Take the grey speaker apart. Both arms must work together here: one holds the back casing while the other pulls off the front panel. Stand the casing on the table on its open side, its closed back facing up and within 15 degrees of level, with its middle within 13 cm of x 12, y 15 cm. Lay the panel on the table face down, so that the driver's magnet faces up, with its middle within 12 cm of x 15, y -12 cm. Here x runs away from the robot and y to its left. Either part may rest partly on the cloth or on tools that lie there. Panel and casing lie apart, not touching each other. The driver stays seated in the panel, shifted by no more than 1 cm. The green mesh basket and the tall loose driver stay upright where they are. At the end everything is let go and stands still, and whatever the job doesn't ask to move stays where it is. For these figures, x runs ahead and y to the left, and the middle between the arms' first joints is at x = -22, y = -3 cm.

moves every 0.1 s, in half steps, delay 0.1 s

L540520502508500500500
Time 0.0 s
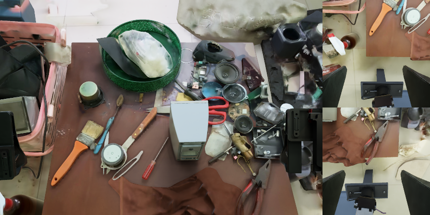C564 R565621284500589545600500500087 L427618282500587550600497504087

L580538503516500501500
L611546495524498499500
L611538489528492500500
L605538490528486500500
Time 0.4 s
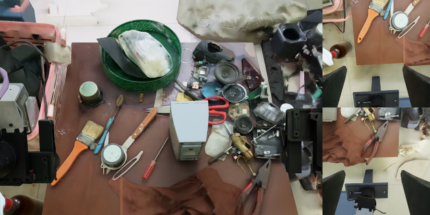C564 R565621284500589545600500500087 L445627283505581558600497496087

L598544496526482500500
L594548498526480502500
L590546499528480502500
L588542503530478500500
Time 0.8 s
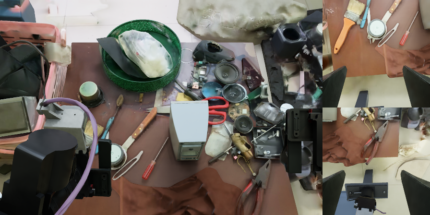C564 R565621284500589545600500500087 L466637283506573568600499493087

L586538505532478500500
L588540507532480500500
L589546511530480502500
L589550511530482502500
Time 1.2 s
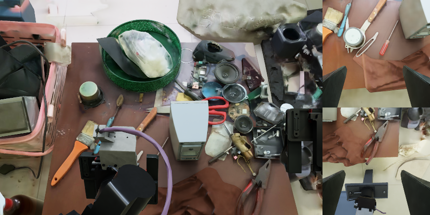C564 R565621284500589545600500500087 L486646283505562578600499494087

L591548512532482502500
L590546509532484502500
L590546509532484504500
L575544521532486504500
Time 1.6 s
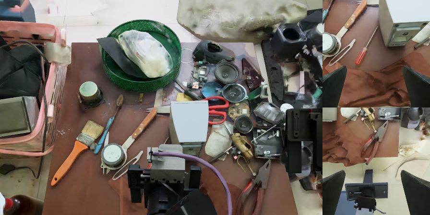C564 R565621284500589545600500500087 L508657284504549587600499496087

L566542530534488504500
L538534538530488504500
L514536539525490512500
L498528534519494515500
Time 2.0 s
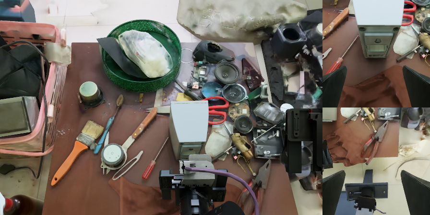C564 R565621284500589545600500500087 L518663289503536593600494499087

L494522526513496517500
L487514515507496514500
L485506511505496512500
L485500509504494508500
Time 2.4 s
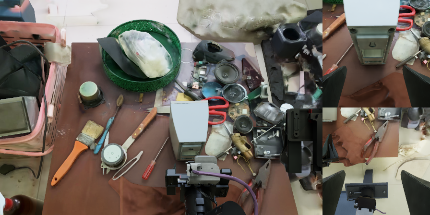C564 R565621284500589545600500500087 L519666291502531595600498499087

L485500509504494508500
L487500509504494506500
L487500509502496506500
L490500507
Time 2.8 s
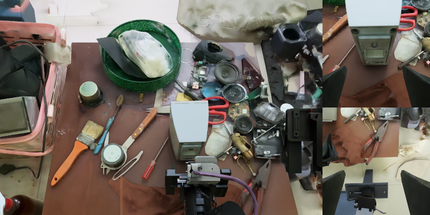C564 R565621284500589545600500500087 L518666292500530595600500500087

L494498504
hold
hold
hold
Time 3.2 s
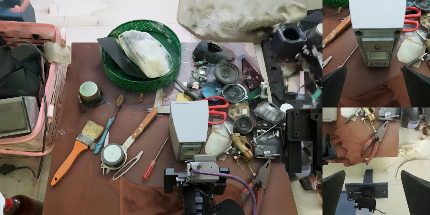C564 R565621284500589545600500500087 L517666292499530595600501501087

hold
L504504530506498498500
L509508555510498499500
L503514554508498504500
L503510546504502508500
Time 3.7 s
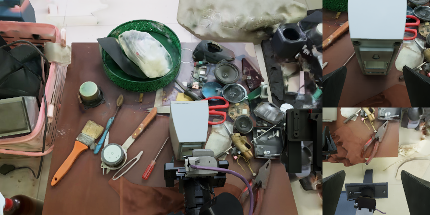C564 R565621284500589545600500500087 L516669300496525597600500504087

L511496543502504504500
L517490543502506500500
L520488535500506498500
L516488531
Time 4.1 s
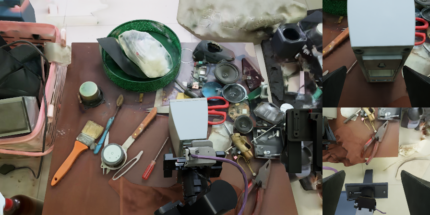C564 R565621284500589545600500500087 L516669304496525597600502504087

L516486531500504496500
L514488531
L512488531
L512488531
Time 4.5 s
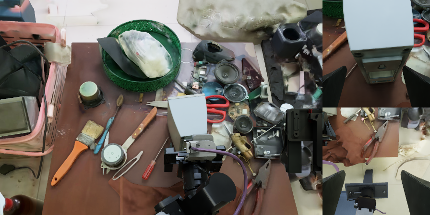C564 R565621284500589545600500500087 L517669307496525597600503503087

L512488531
L512488529
L513486523
L511486519
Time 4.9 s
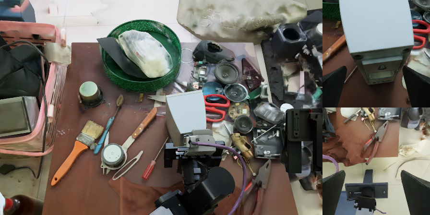C564 R565621284500589545600500500087 L517670310496526597600503503087

L511486517502504496500
L511486515502504496500
L511486513
L511488513
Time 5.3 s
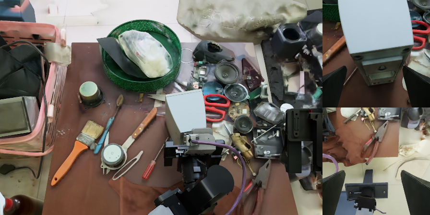C564 R565621284500589545600500500087 L517669310497525597600503502087

L511488511
L509490509
L508492502
L508494500
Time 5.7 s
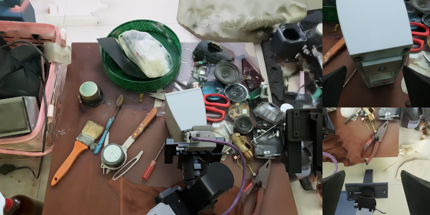C564 R565621284500589545600500500087 L517669312497525597600502502087

L506496500
L504496498
L502502498
L502502496
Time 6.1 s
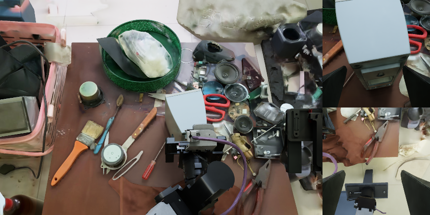C564 R565621284500589545600500500087 L518668312498525597600501502087

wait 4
L506502500500498500500
L512502503498496500500
L512502507498490500500
L508502506500482498500
L499502510502476496500
L495500512504474496500
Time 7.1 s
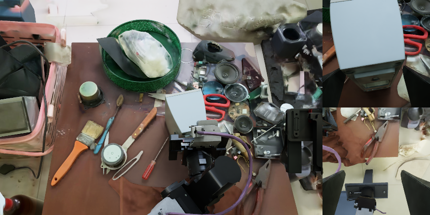C564 R565621284500589545600500500087 L519668314493527596600503507087

L491498511504476496500
L489496511504478496500
L489496511504482496500
L489498511504486498500
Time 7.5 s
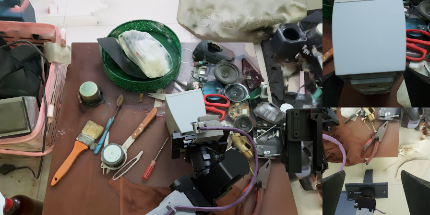C564 R565621284500589545600500500087 L519668316485526595599502515087

L487500513504488498500
L487502515502490500500
L487500513502492500500
L487500511502494500500
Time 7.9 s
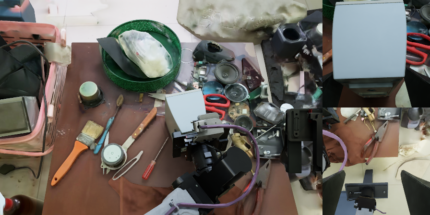C564 R565621284500589545600500500087 L519668318483526595598502518087

L490500507
L492500506
L492500506
L492500506
L492500506
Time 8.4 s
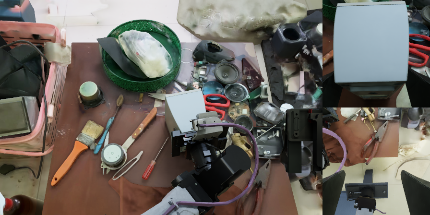C564 R565621284500589545600500500087 L518668318482525595598501518087

L494500504
hold
hold
hold
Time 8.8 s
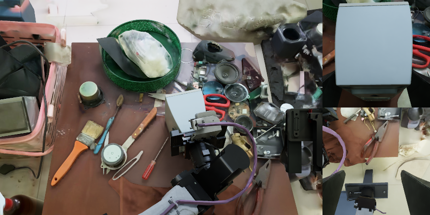C564 R565621284500589545600500500087 L518669318481525595598502519087

hold
hold
hold
hold
L500500500500500500460
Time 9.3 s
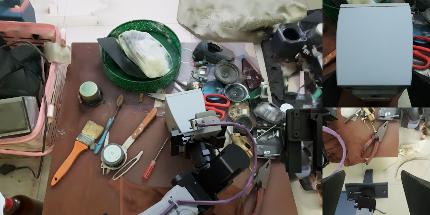C564 R565621284500589545600500500087 L518668319480525595598502520084

L500500500500500500460
L500500498500500500460
L500500498500500500460
L500500500500500500460
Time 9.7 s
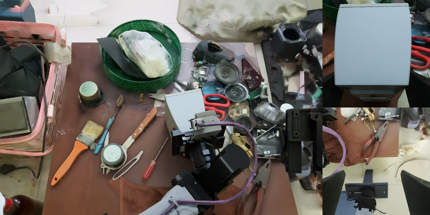C564 R565621284500589545600500500087 L518668319480525595598501520082

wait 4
R525510516506490500500 L510484505496500500490
R550520531514480503500 L517466513492500500490
R568526542520470503500 L525454520486500499490
R563526544520462505500 L528446526482500497490
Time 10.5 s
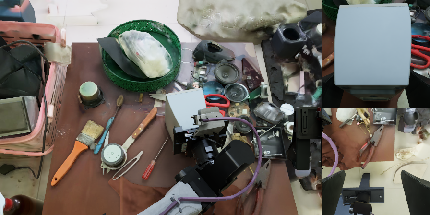C564 R574624288499587549600500502087 L519667320479530593598508520082

R545528545522456505500 L528444532478498493490
R533532546524452505500 L528444536477496489490
R512532539524450507500 L520442541477494483490
R496528534526452508500 L511440545477494479490
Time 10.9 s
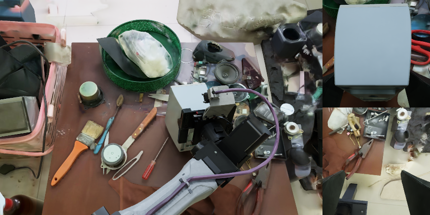C564 R582629294489581557598500520087 L521663324475548584597518518082

R472528528530452508500 L501438542478496475490
R457526521530452508500 L496436538478500473490
R435518510532452508500 L487442521478508473490
R423508507536452506500 L482448507478514475490
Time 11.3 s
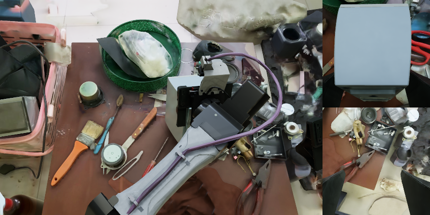C564 R579638297473574562592500540087 L519658329479564574598513517082

R414506505538452506500 L477454489476522474490
R408508502536452508500 L473450480476530474490
R404512502533452510500 L472438472478536469490
R404514502531452510500 L474420470484540463490
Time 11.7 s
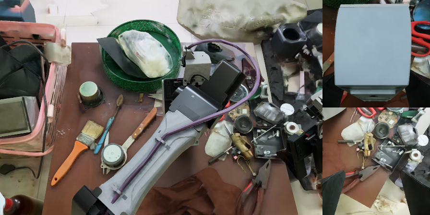C564 R568642298459563566582493557087 L513662329491579561600506507082

R406514500531452510500 L478410471488544459490
R406514498531452510500 L482414469491546457490
R408512498534452508500 L486430465489548457490
R406512496533452510500 L490442463487550457490
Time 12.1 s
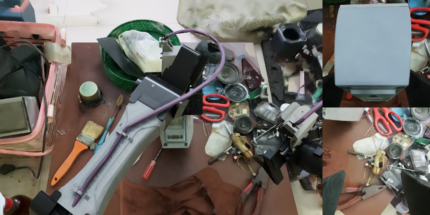C564 R554648299441550563565484574087 L506657328517584551598485491082

R408514494531454510500 L492448459487552457490
R408514492529454510500 L496446460489552453490
R412516491529454510500 L501442456489552451490
R416516491529454510500 L503438456491554449490
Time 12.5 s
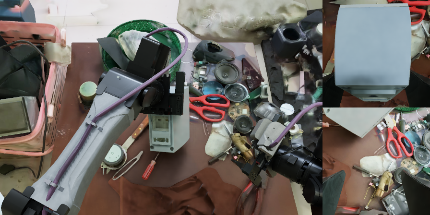C564 R543652300429541557551474582087 L500660326536585538593470479082

R422522491525456510500 L503440452491554447490
R426530492523456509500 L501448448489556447490
R434534494521458509500 L503458448487556447490
R440534494523458509500 L507468450485556447490
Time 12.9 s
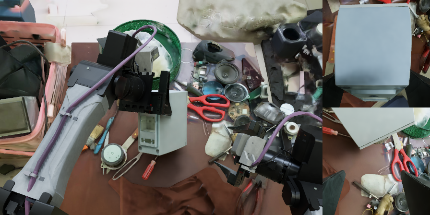C564 R533657300418532547535463586087 L495658322556580522581452466082

R450530493522462507500 L515472459487554445490
R458526491520464507500 L518468461491552445490
R466516494518470507500 L522456467497542448490
R472508498518476507500 L526446476503534452490
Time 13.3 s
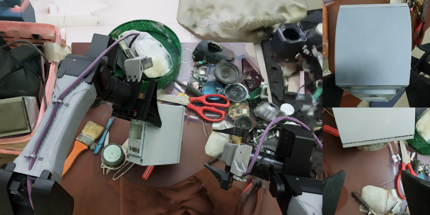C564 R527665300411527536522457588087 L492662317570571498564436458082

R478496499516482507500 L529442484507524458490
R482490497510488507500 L529444488508516464490
R486490495506490506500 L529446488504510470490
R486492493504492504500 L525450485500508472490
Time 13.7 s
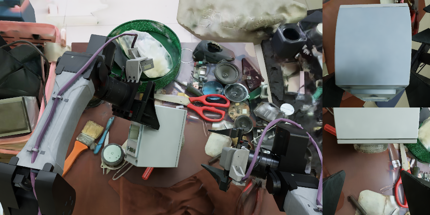C564 R526664301409525534519453586087 L492661317573568495558434453082

R488494495504492504500 L525450485500506474490
R488494495502492504500 L525452487500506474490
R490496495502494504500 L523456487499504476490
R494496498 L521460489499504480490
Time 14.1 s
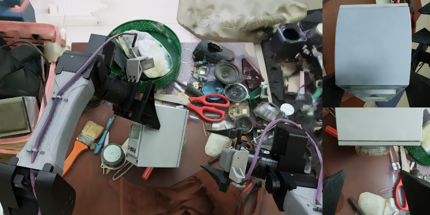C564 R525664300408524532517453586087 L493659316576564494554431452082

R496496500 L517466491499502484490
L512470495501502486490
L508478496501500490490
L504482498
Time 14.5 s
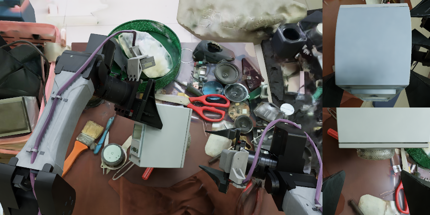C564 R525664300408523531517452586087 L495657316580559492549427452082

L500486496
L498490498
L498490498
L498492498
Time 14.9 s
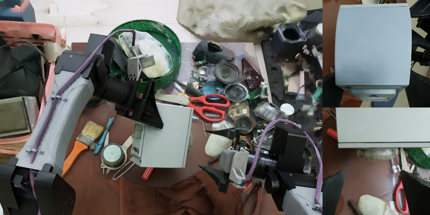C564 R525664300408523531517452586087 L496656316581558492548427452082

L498492498
L500496498
hold
L500504498
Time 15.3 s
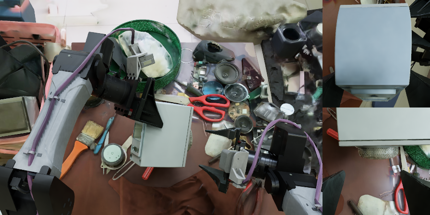C564 R525664300408523531517452586087 L496655315581558493548427451082

L500504498
L500506498
L500504498
L500504498
L498504498
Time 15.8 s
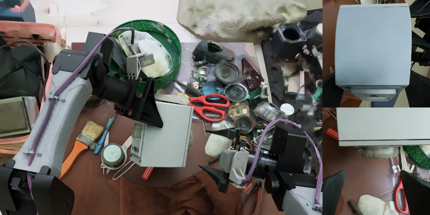C564 R525664300408523531517452586087 L496655315581558493548427452082

R487502509 L498504498
R475504515498498500500 L498506498
R471510512492498500500 L498506498
R484512507490502499500 L500504500
R489504511494504498500
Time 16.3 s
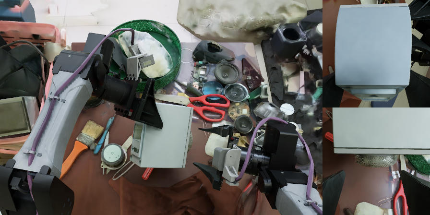C564 R520664301407522528514451586087 L495655315581558493548427452082

R489500513
R487502513
R489504513496502498500
R489502513
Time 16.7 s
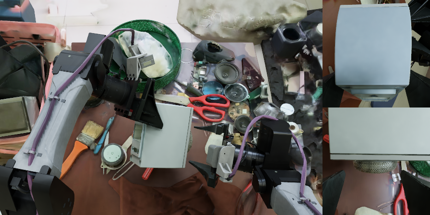C564 R518665302407523528514452587087 L495655315581558493548427452082

R489500517
R491494517
R497494516
R501492514
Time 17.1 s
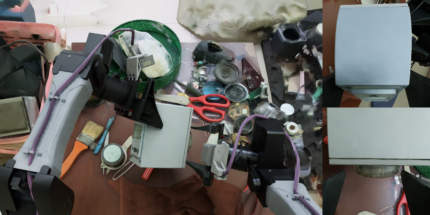C564 R515666303407524527514453587087 L495655315581558493549427452082

R503490514
R503490514
R503490514
R501490512
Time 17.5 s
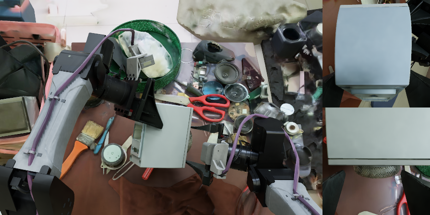C564 R516666304407524528514454587087 L495655315581558493549427452082

R502492508
R502496504
hold
hold
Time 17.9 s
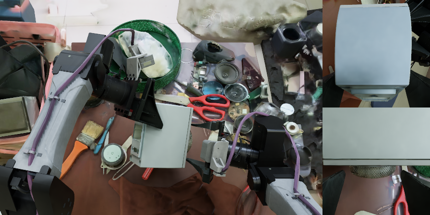C564 R516665305407524529515452586087 L495655315581558493549427452082

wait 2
R492508504502498502500
R484516505
R478526505
R478534503494498502500
R480534501494500502500 L506494496
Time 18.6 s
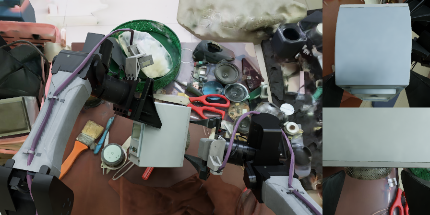C564 R513666308407522529514449585087 L494656316579561494551429452082

R486530497492500500500 L510492495500504494490
R488528493492502500500 L515490491498504492490
R490526495 L515490491498504492490
R488528497 L515490491496504494490
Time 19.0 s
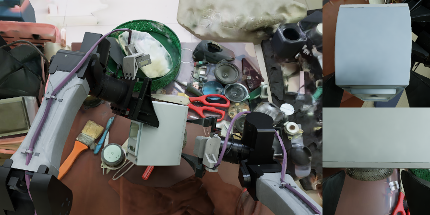C564 R512668309406521529515450586087 L493657317579562496552431450082

R484532495 L515490491496502494490
R484532497 L517488491494502492490
R488530495 L517490489493502492490
R492524494 L517490487493502492490
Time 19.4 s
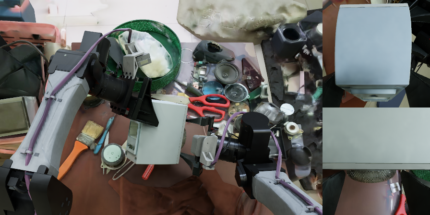C564 R510670310406521528515451586087 L492657318578562497552432449082

R494520494 L519490487493502492490
R494518494 L517490487493502492490
R494518494 L517490489493502492490
R494518494 L517490489493502492490
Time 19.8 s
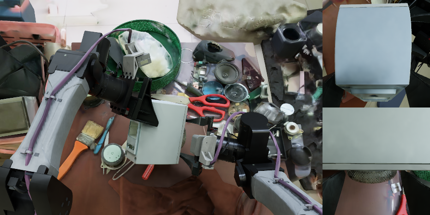C564 R510670310406521528515452586087 L492657318578563497552432449082

R494518494 L517490489493502492490
R494518494 L517492489493502492490
R496518494 L517492491493502492490
R504514494 L500508504
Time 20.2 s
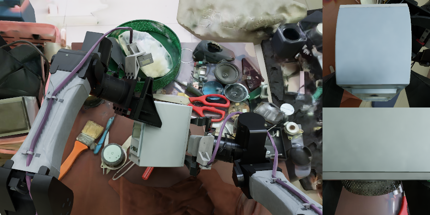C564 R509671310407522528515452586087 L497653314583556492545425452082

R502510492 L485520513504496508490
R503510490 L483524513503496510490
R500508492 L481526511503496512490
R500504494 L481524511503498512490
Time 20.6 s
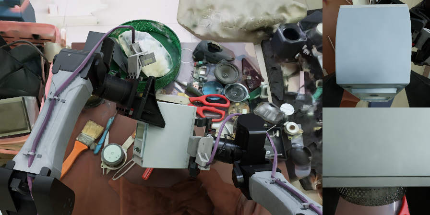C564 R509672310407523529515452586087 L497652314583555492545424452082

R500502494 L481524509503498510490
R500502496 L483522509504498508490
L490518505502500506490
L492512502
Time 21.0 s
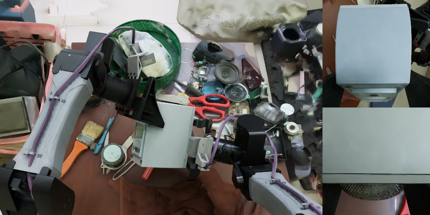C564 R509672309407523529515452586087 L496654315581558493548427452082

L494508502
L496504500
L498504500
hold
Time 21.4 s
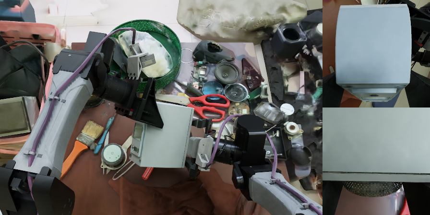C564 R509672309407522528515452587087 L496655315580559493549428451082

hold
hold
hold
hold
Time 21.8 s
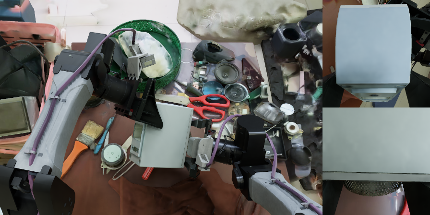C564 R509672309407522528515452587087 L495655316580559493549428451082

L502496500
L502496500
R500498500500500500460
R500498500500500500460
R500498500500500500460
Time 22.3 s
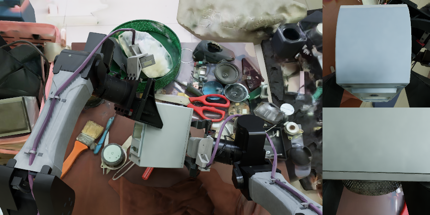C564 R509672309407522528515452587083 L495655315580559493549428451082

R500498500500500500460
R500498500500500500460
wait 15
R502500500 L496494500
R504502500 L492492500
R510504503 L484488499
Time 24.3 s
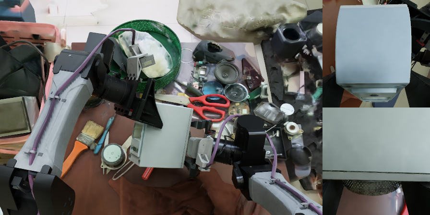C564 R509672309406522528514452587083 L495655315580559493549428451082

R512508503 L478484499
R520512507 L472480498
R527516512 L468478500506498498490
R527516514500506498490 L472482502506498498490
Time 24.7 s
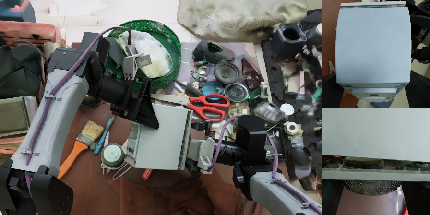C564 R511674308406522526514454588083 L492652315583555492546424454082

R519510513 L470494498506500506490
R511504511 L476500497507502510490
R509502509 L480506501509502513490
R507500508 L482510501507502512490
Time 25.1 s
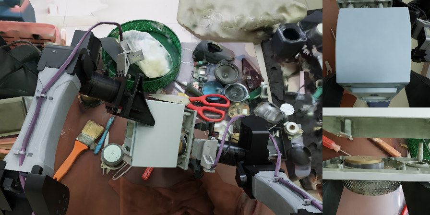C564 R512674308406523527514453587083 L491650314584553492544423454082

R507500508 L482512501507502514490
R507500508 L482514501507500514490
R507500508 L482518501505500514490
R506500508 L482520499503500514490
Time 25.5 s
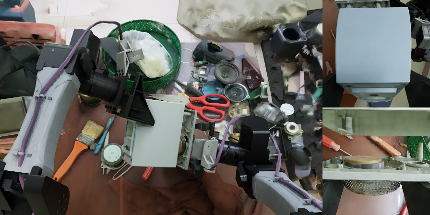C564 R513675309407523528514453587083 L491649314584554492545424452082

R502496506 L484518497501500512490
R500494506 L486514497501500510490
R500492504 L490508497500500508490
R500494504 L496500498
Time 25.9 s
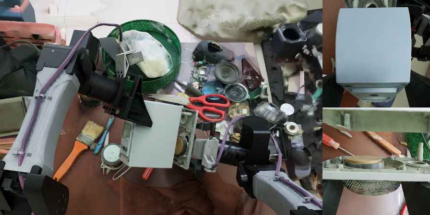C564 R513675309407523528514453587083 L489652315581558493548427451082

R500494504 L500496500
R498494504 L502494500
R498496502 L502492500
R498496502 L502492500
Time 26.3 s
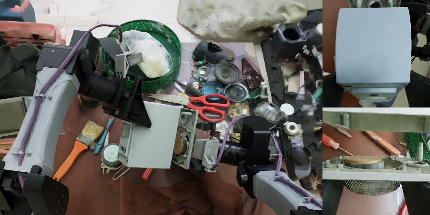C564 R513675309407523528514452587083 L489652314580559492549427452082

R500496502 L502492500
L502494502
R500496502 L502494502
L502494502
L502494502
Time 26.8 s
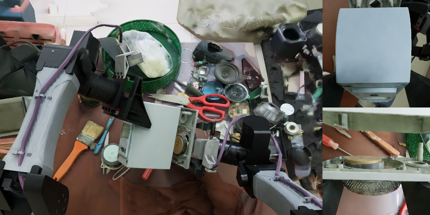C564 R513675309407522528514452587083 L489652314580559492549427452082

L502496502
L502496500
hold
hold
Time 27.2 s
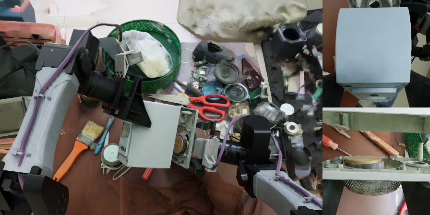C564 R513675309407522528514452587083 L489651314580559493549428451082

hold
L491498475507508508490
L481498453517518519490
R500504500496502502490 L472502432522526527490
R500510500490506503490 L466510426524530534490
R500514500486508505490 L467524424522532537490
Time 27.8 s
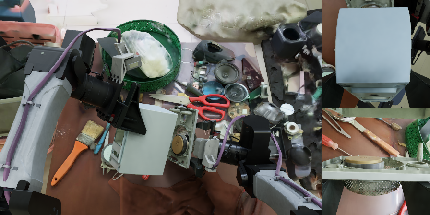C564 R513674310407522528515452586083 L485647307575566494550439439082

R500524496480510507490 L467534424520532541490
R501534490476512507490 L462536426519532543490
R501540486472512506490 L458534427519532543490
R503546480470514506490 L456536435519534543490
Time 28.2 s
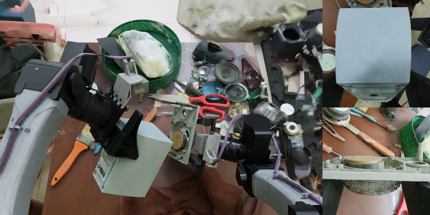C564 R512673312407519530519455587083 L481646294561579492549455425082

R503550480468514506490 L453540443519534543490
R503550480468516506490 L453548453515536545490
R501550480468516506490 L450552459513536547490
R501548480468516506490 L448556467509536549490
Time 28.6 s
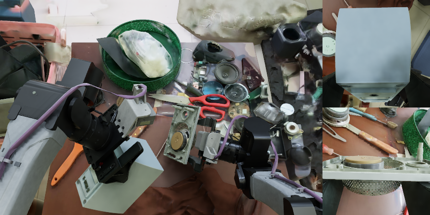C564 R513676312407517533525462589083 L476648284545589493541472413082

R501548478468516506490 L444558469507538549490
R501548478468516506490 L442558472507538551490
R501548480470516506490 L440558472505538550490
R499548480470514506490 L439554474507538551490
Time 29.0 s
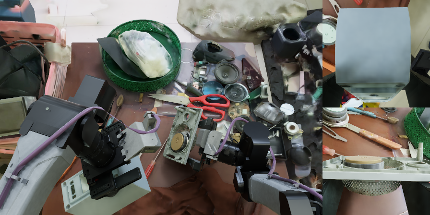C564 R513679311409516537532472591083 L470654278524597490528484405082

R499548480468516506490 L439552476507538551490
R499546480469516508490 L439552476507538553490
R501544480470516506490 L439552478507538553490
R501546478468516506490 L443558482507534551490
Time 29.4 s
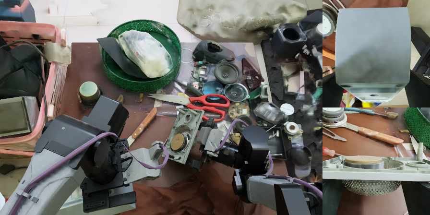C564 R513682311410516540537481591083 L464660273504600492513492401082

R501544480470516506490 L445560485507532547490
R501544482472516506490 L453568489505528542490
R501544480472516506490 L458566493504522536490
R501540480474514504490 L464560496502518532490
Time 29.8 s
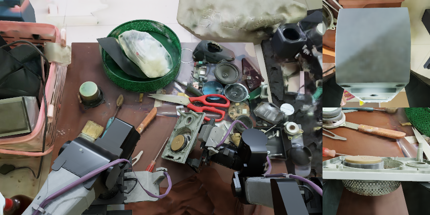C564 R514684311411516543541489590083 L461667272493600496502497400082

R499536480478512503490 L468552496500514528490
R499532482482510503490 L472546496500512526490
R499532482482510501490 L474542496499510524490
R499532480482510501490 L474540494499508524490
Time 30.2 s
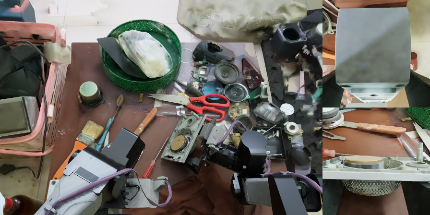C564 R514685311412516544544494590083 L460672272488599499498499400082

R499530480484510501490 L474540494497508522490
R499530480484508501490 L474542492497508522490
R497532480484508501490 L474542492497508522490
R497530480486508501490 L476540493497508522490
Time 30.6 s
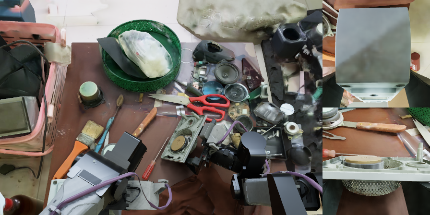C564 R514686311412516545545497589083 L460675272487599501497500400082

R497528480486508499490 L476534493495506522490
R497528480486506499490 L474530492495506522490
R497526480488506499490 L474528492495506522490
R497526480488506499490 L474528492495506522490
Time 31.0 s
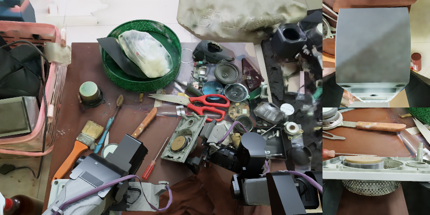C564 R514686311413516546546498589083 L460676272487599501496501400081

R497526480488506499490 L476528493495506522490
R497520486490504497490 L476528493495504520490
R497518488492504500490 L478522495495504518490
R497516488492502500490 L484512499497502512490
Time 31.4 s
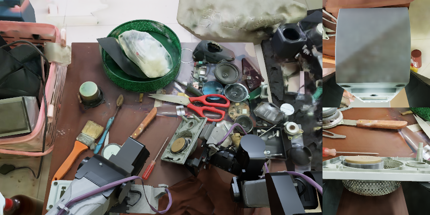C564 R514687310413516547547498588083 L458679271481598499495498400082

R499516488492502500490 L492506502500502506490
R499516490492500500490 L494506502
R499514490492500500490 L496506500
R499514490492500500490 L498504498
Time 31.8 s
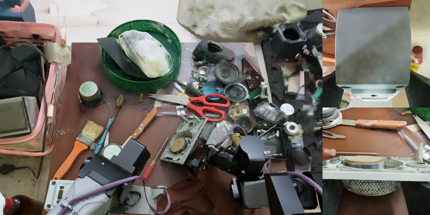C564 R514687310414516548548498588083 L458678271479598500494498400081

R499514490492500500490 L498506498
R499506490492500500514 L498504498498500502514
R499500490492500500500 L498500498498500502506
R499500490494500500500 L498500498498500502505
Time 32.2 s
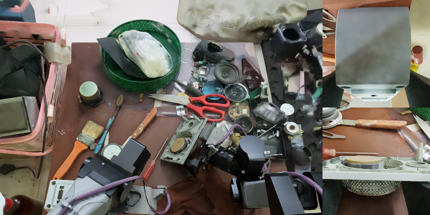C564 R514689309414520547549503587086 L457679272477597500493498400086

R498486502
R500480506508498500500 L504498496
R500480506508498500500 L506498496
R514478499506498498500 L506488498
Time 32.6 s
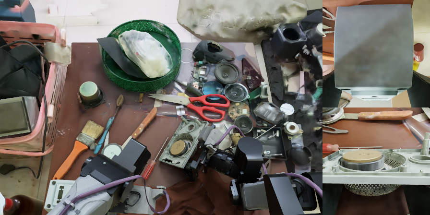C564 R514690308414521547549504587086 L457679272476597500493498400086

R529478492504498494500 L506476500
R541476486505496490500 L506458506
R547474487511496489500 L511442515504498492500
R551472491515496489500 L513432519509498491500
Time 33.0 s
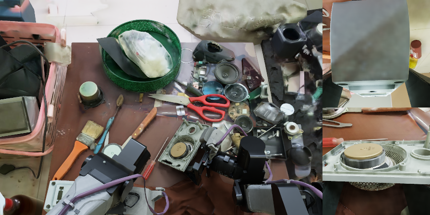C564 R517691304415528545549510586086 L456676271474597497493495400086

R551472491517494489500 L513426519509500491500
R551470493517494489500 L513424515509500491500
R550470495517494489500 L513422515511498491500
R550464499519494487500 L511430513511498491500
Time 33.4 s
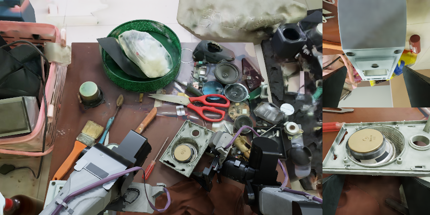C564 R524691298416535543549512586086 L456667271474596496493494400086

R550456503519494485500 L511438513511498491500
R549434515519494481500 L509448511511498491500
R546412527521494477500 L507456508509498491500
R544396541526494474500 L508464506509498491500
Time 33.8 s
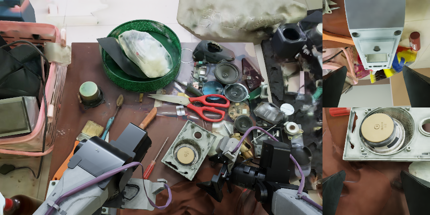C564 R529685291418545535547518586086 L457661272474597497493495400086

R541394547528496472500 L508470506509498491500
R537412544528498476500 L508474506509498491500
R534430540525498481500 L508474506508498493500
R526450536521498487500 L508474504508498493500
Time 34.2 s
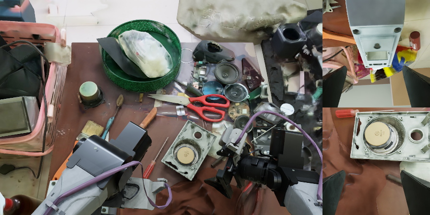C564 R532676293422552535546512588086 L457661272474597497493495400086

R522460535521500491500 L506474504508498493500
R520464533520500495500 L506480504506498492500
R516464531518500497500 L504488502504498494500
R516462531518500497500 L502498500
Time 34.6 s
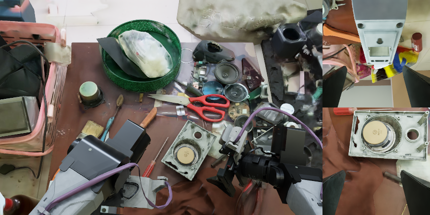C564 R533676293423553535546510588086 L458657273477597501493499400086

R516462531518500497500 L502500498
R513470525516500499500
R505482512510500501500
R502490506
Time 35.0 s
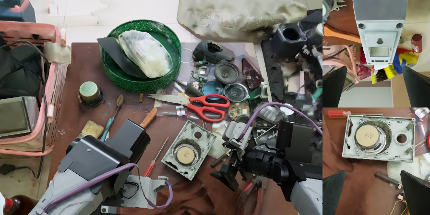C564 R535672296424552538547503588086 L458658273478597501493499400086

R500494504
R498494504
R498494502
R498496500
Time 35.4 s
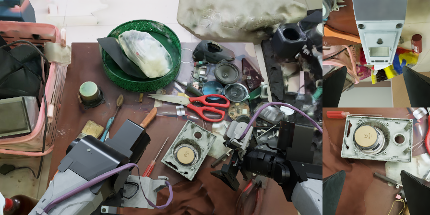C564 R535672297424551539547502588086 L458658273478597501493499400086

hold
hold
hold
hold
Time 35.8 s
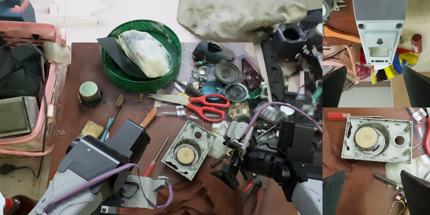C564 R535672297423551539546502589086 L458658273478597501493499400086

R487502545497496484464
R475502589494492470464
R467512620491488455480
R467532618485490449500
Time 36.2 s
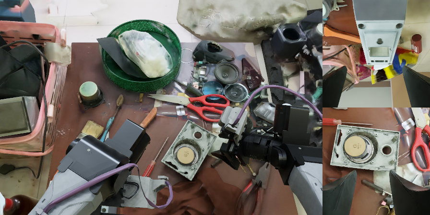C564 R531667310426557536542497591050 L458657273478597501493499400086

R473540621487490443500
R476538625492490441500
R479544619493490443500
R481552609495490446500
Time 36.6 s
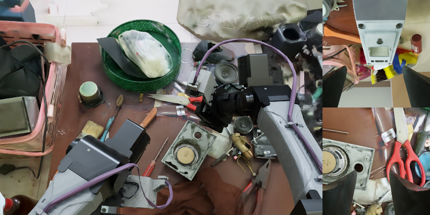C564 R525668331441576527534493594050 L458657273478597501493499400086

R485570587495492452500
R488584571495492458500
R491592548494494466500
R492592536494494472500
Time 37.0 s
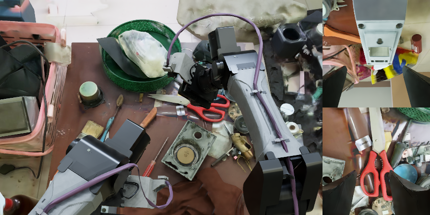C564 R522675345454585525528488595050 L458657273478597501493499400086

R495578518493496478500
R493566510493496482500
R494550500493496486500
R494542494493496488500
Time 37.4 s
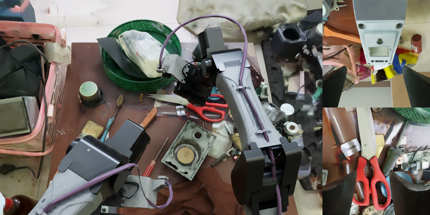C564 R522681349459588524526486595050 L458657273478597501493499400086

R495540490493496490500
R495540488491498491500
R495540488491498491500
R493540488491498491500
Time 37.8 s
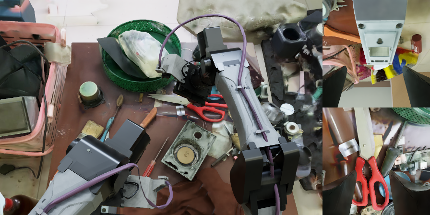C564 R522682349460588524526486596050 L458657273478597501493499400086

R495536490493498492500
R496522494496498494500
R502508498
hold
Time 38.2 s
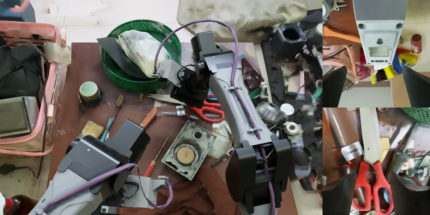C564 R521686348463591521524488596050 L458657273478597501493499400086

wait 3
R500506498498500502500
R500512496
R498518496496500504500
R498524496
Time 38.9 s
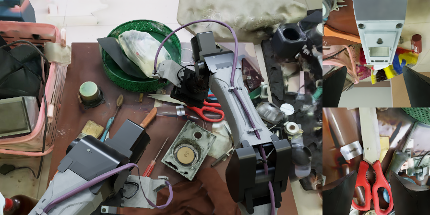C564 R521686348463591521524487596050 L458657273478597501493499400086

R496528494496500504500
R496530494494500504500
R497532490492500506500
R496530492494502506500
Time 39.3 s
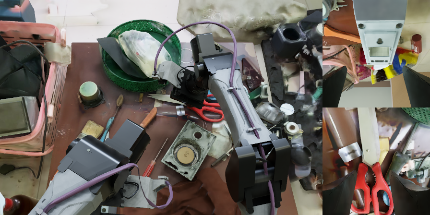C564 R520688349463590521524487596050 L458657273478597501493499400086

R494532492494500508500
R495532488492500506500
R493528490492500506500
R493530490492502506500
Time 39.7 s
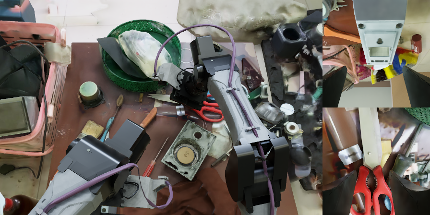C564 R520691348462590520524489596050 L458657273478597501493499400086

R494528492494502506500
R494522492494502506500
R495518490494502506500
R494516492494502506500
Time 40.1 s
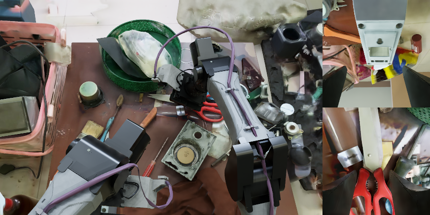C564 R520692348462590520524489596050 L458657273478597501493499400086

R497516490494502506500
R496516492494502506500
R496514492494500506500
R496508496
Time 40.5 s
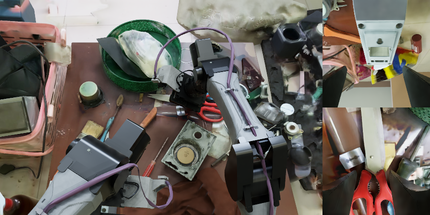C564 R519693348460590518524491597050 L458657273478597501493499400086

R498504496
hold
R502502498500502500460
R504502498500502498460
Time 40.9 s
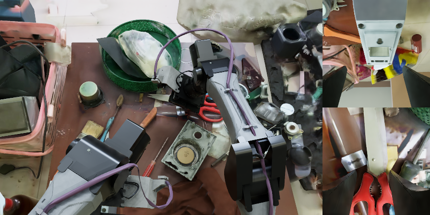C564 R519694347459590517524492597040 L458657273478597501493499400086

R504500500500500498460
R504500500500500498460
R504500500500500498460
hold
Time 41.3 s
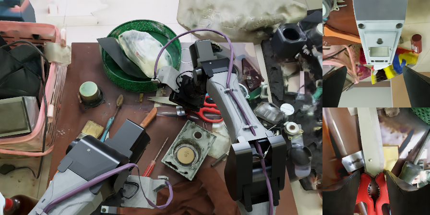C564 R519694347459590517524492597040 L458657273478597501493499400086

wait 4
R502496496500498498490
R502492492500496498490
R503492486500492498490
R501492480500488498490
R499492478500486498490
R499494478502484500490
R497496478502484500490
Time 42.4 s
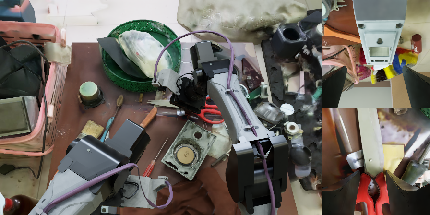C564 R519694345459590515519492598040 L458657273478597501493499400086

R495496480500486500490
R497496488500490500490
R496496492500494502490
R496496492
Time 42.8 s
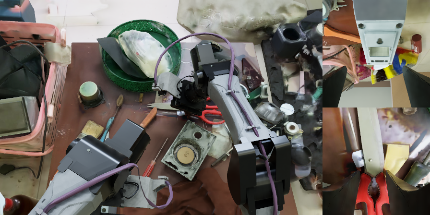C564 R519694343459590514515492599040 L458657273478597501493499400086

R497496490
R496496492
R496496494
R496496496
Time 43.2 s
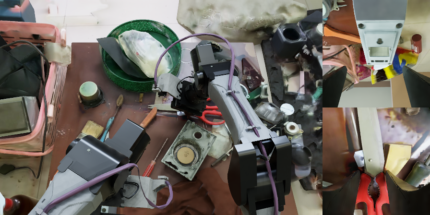C564 R519694343458590513514492599040 L458657273478597501493499400086

R496496496
R496496500
R498496500
R498496500
R498496502500500500514
R498496500500500500509
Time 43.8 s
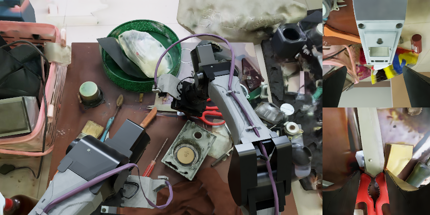C564 R519694342458590513514492599040 L458657273478597501493499400086

R496496504502500500507
R498496504
R498496504
R500496504
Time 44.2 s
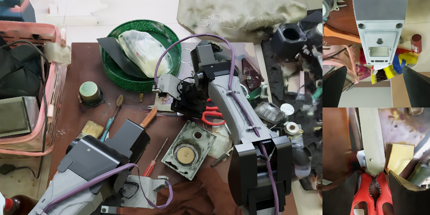C564 R519694342458590512513493599049 L458657273478597501493499400086

R500496504
R498490504
R498484504
R500462504
R502440504
R511408511508500502500
R521384513512500503500
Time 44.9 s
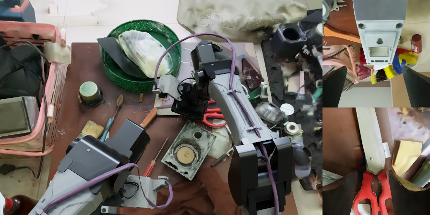C564 R520690338459591507513499599048 L458657273478597501493499400086

R540372502516500503500
R560366496520500503500
R565380492520500503500
R557404487516498503500
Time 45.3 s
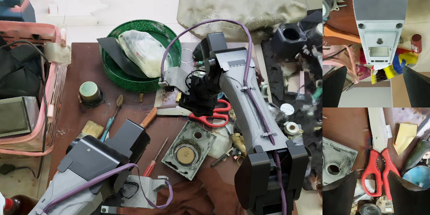C564 R527674336459591510515496599048 L458657273478597501493499400086

R533448488508498502500
R514480493
R506490498
R504486500
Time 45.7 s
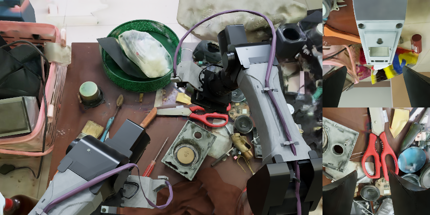C564 R531669334459591511514494599048 L458657273478597501493499400086

R504484502506498502500
R504484502
R504484502
R504482504
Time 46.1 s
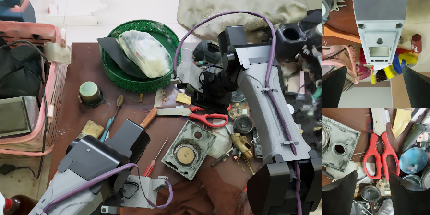C564 R531669334459590511513494599048 L458657273478597501493499400086

R504486504
R502494502
hold
hold
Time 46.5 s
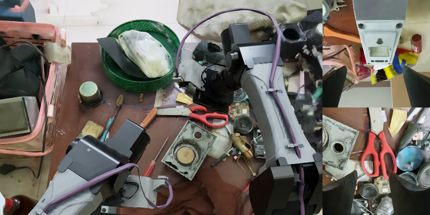C564 R531667334458590513513492599048 L458657273478597501493499400086

hold
hold
hold
hold
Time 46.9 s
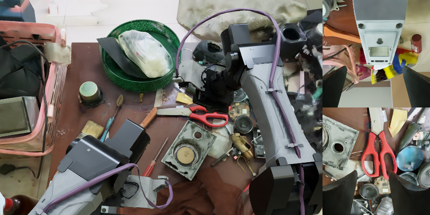C564 R531667334458590513513492599048 L458657273478597501493499400086

hold
hold
hold
hold
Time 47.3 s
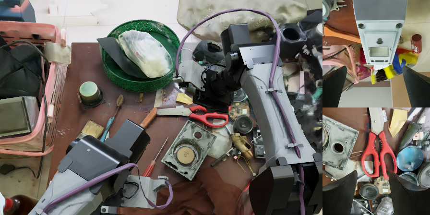C564 R531667334458590513513492599048 L458657273478597501493499400086

hold
hold
hold
hold
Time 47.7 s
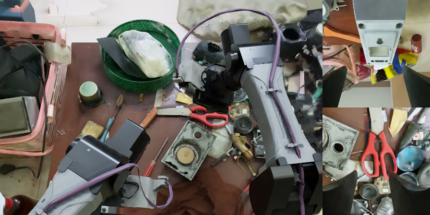C564 R531667334458590513513492599048 L458657273478597501493499400086

done
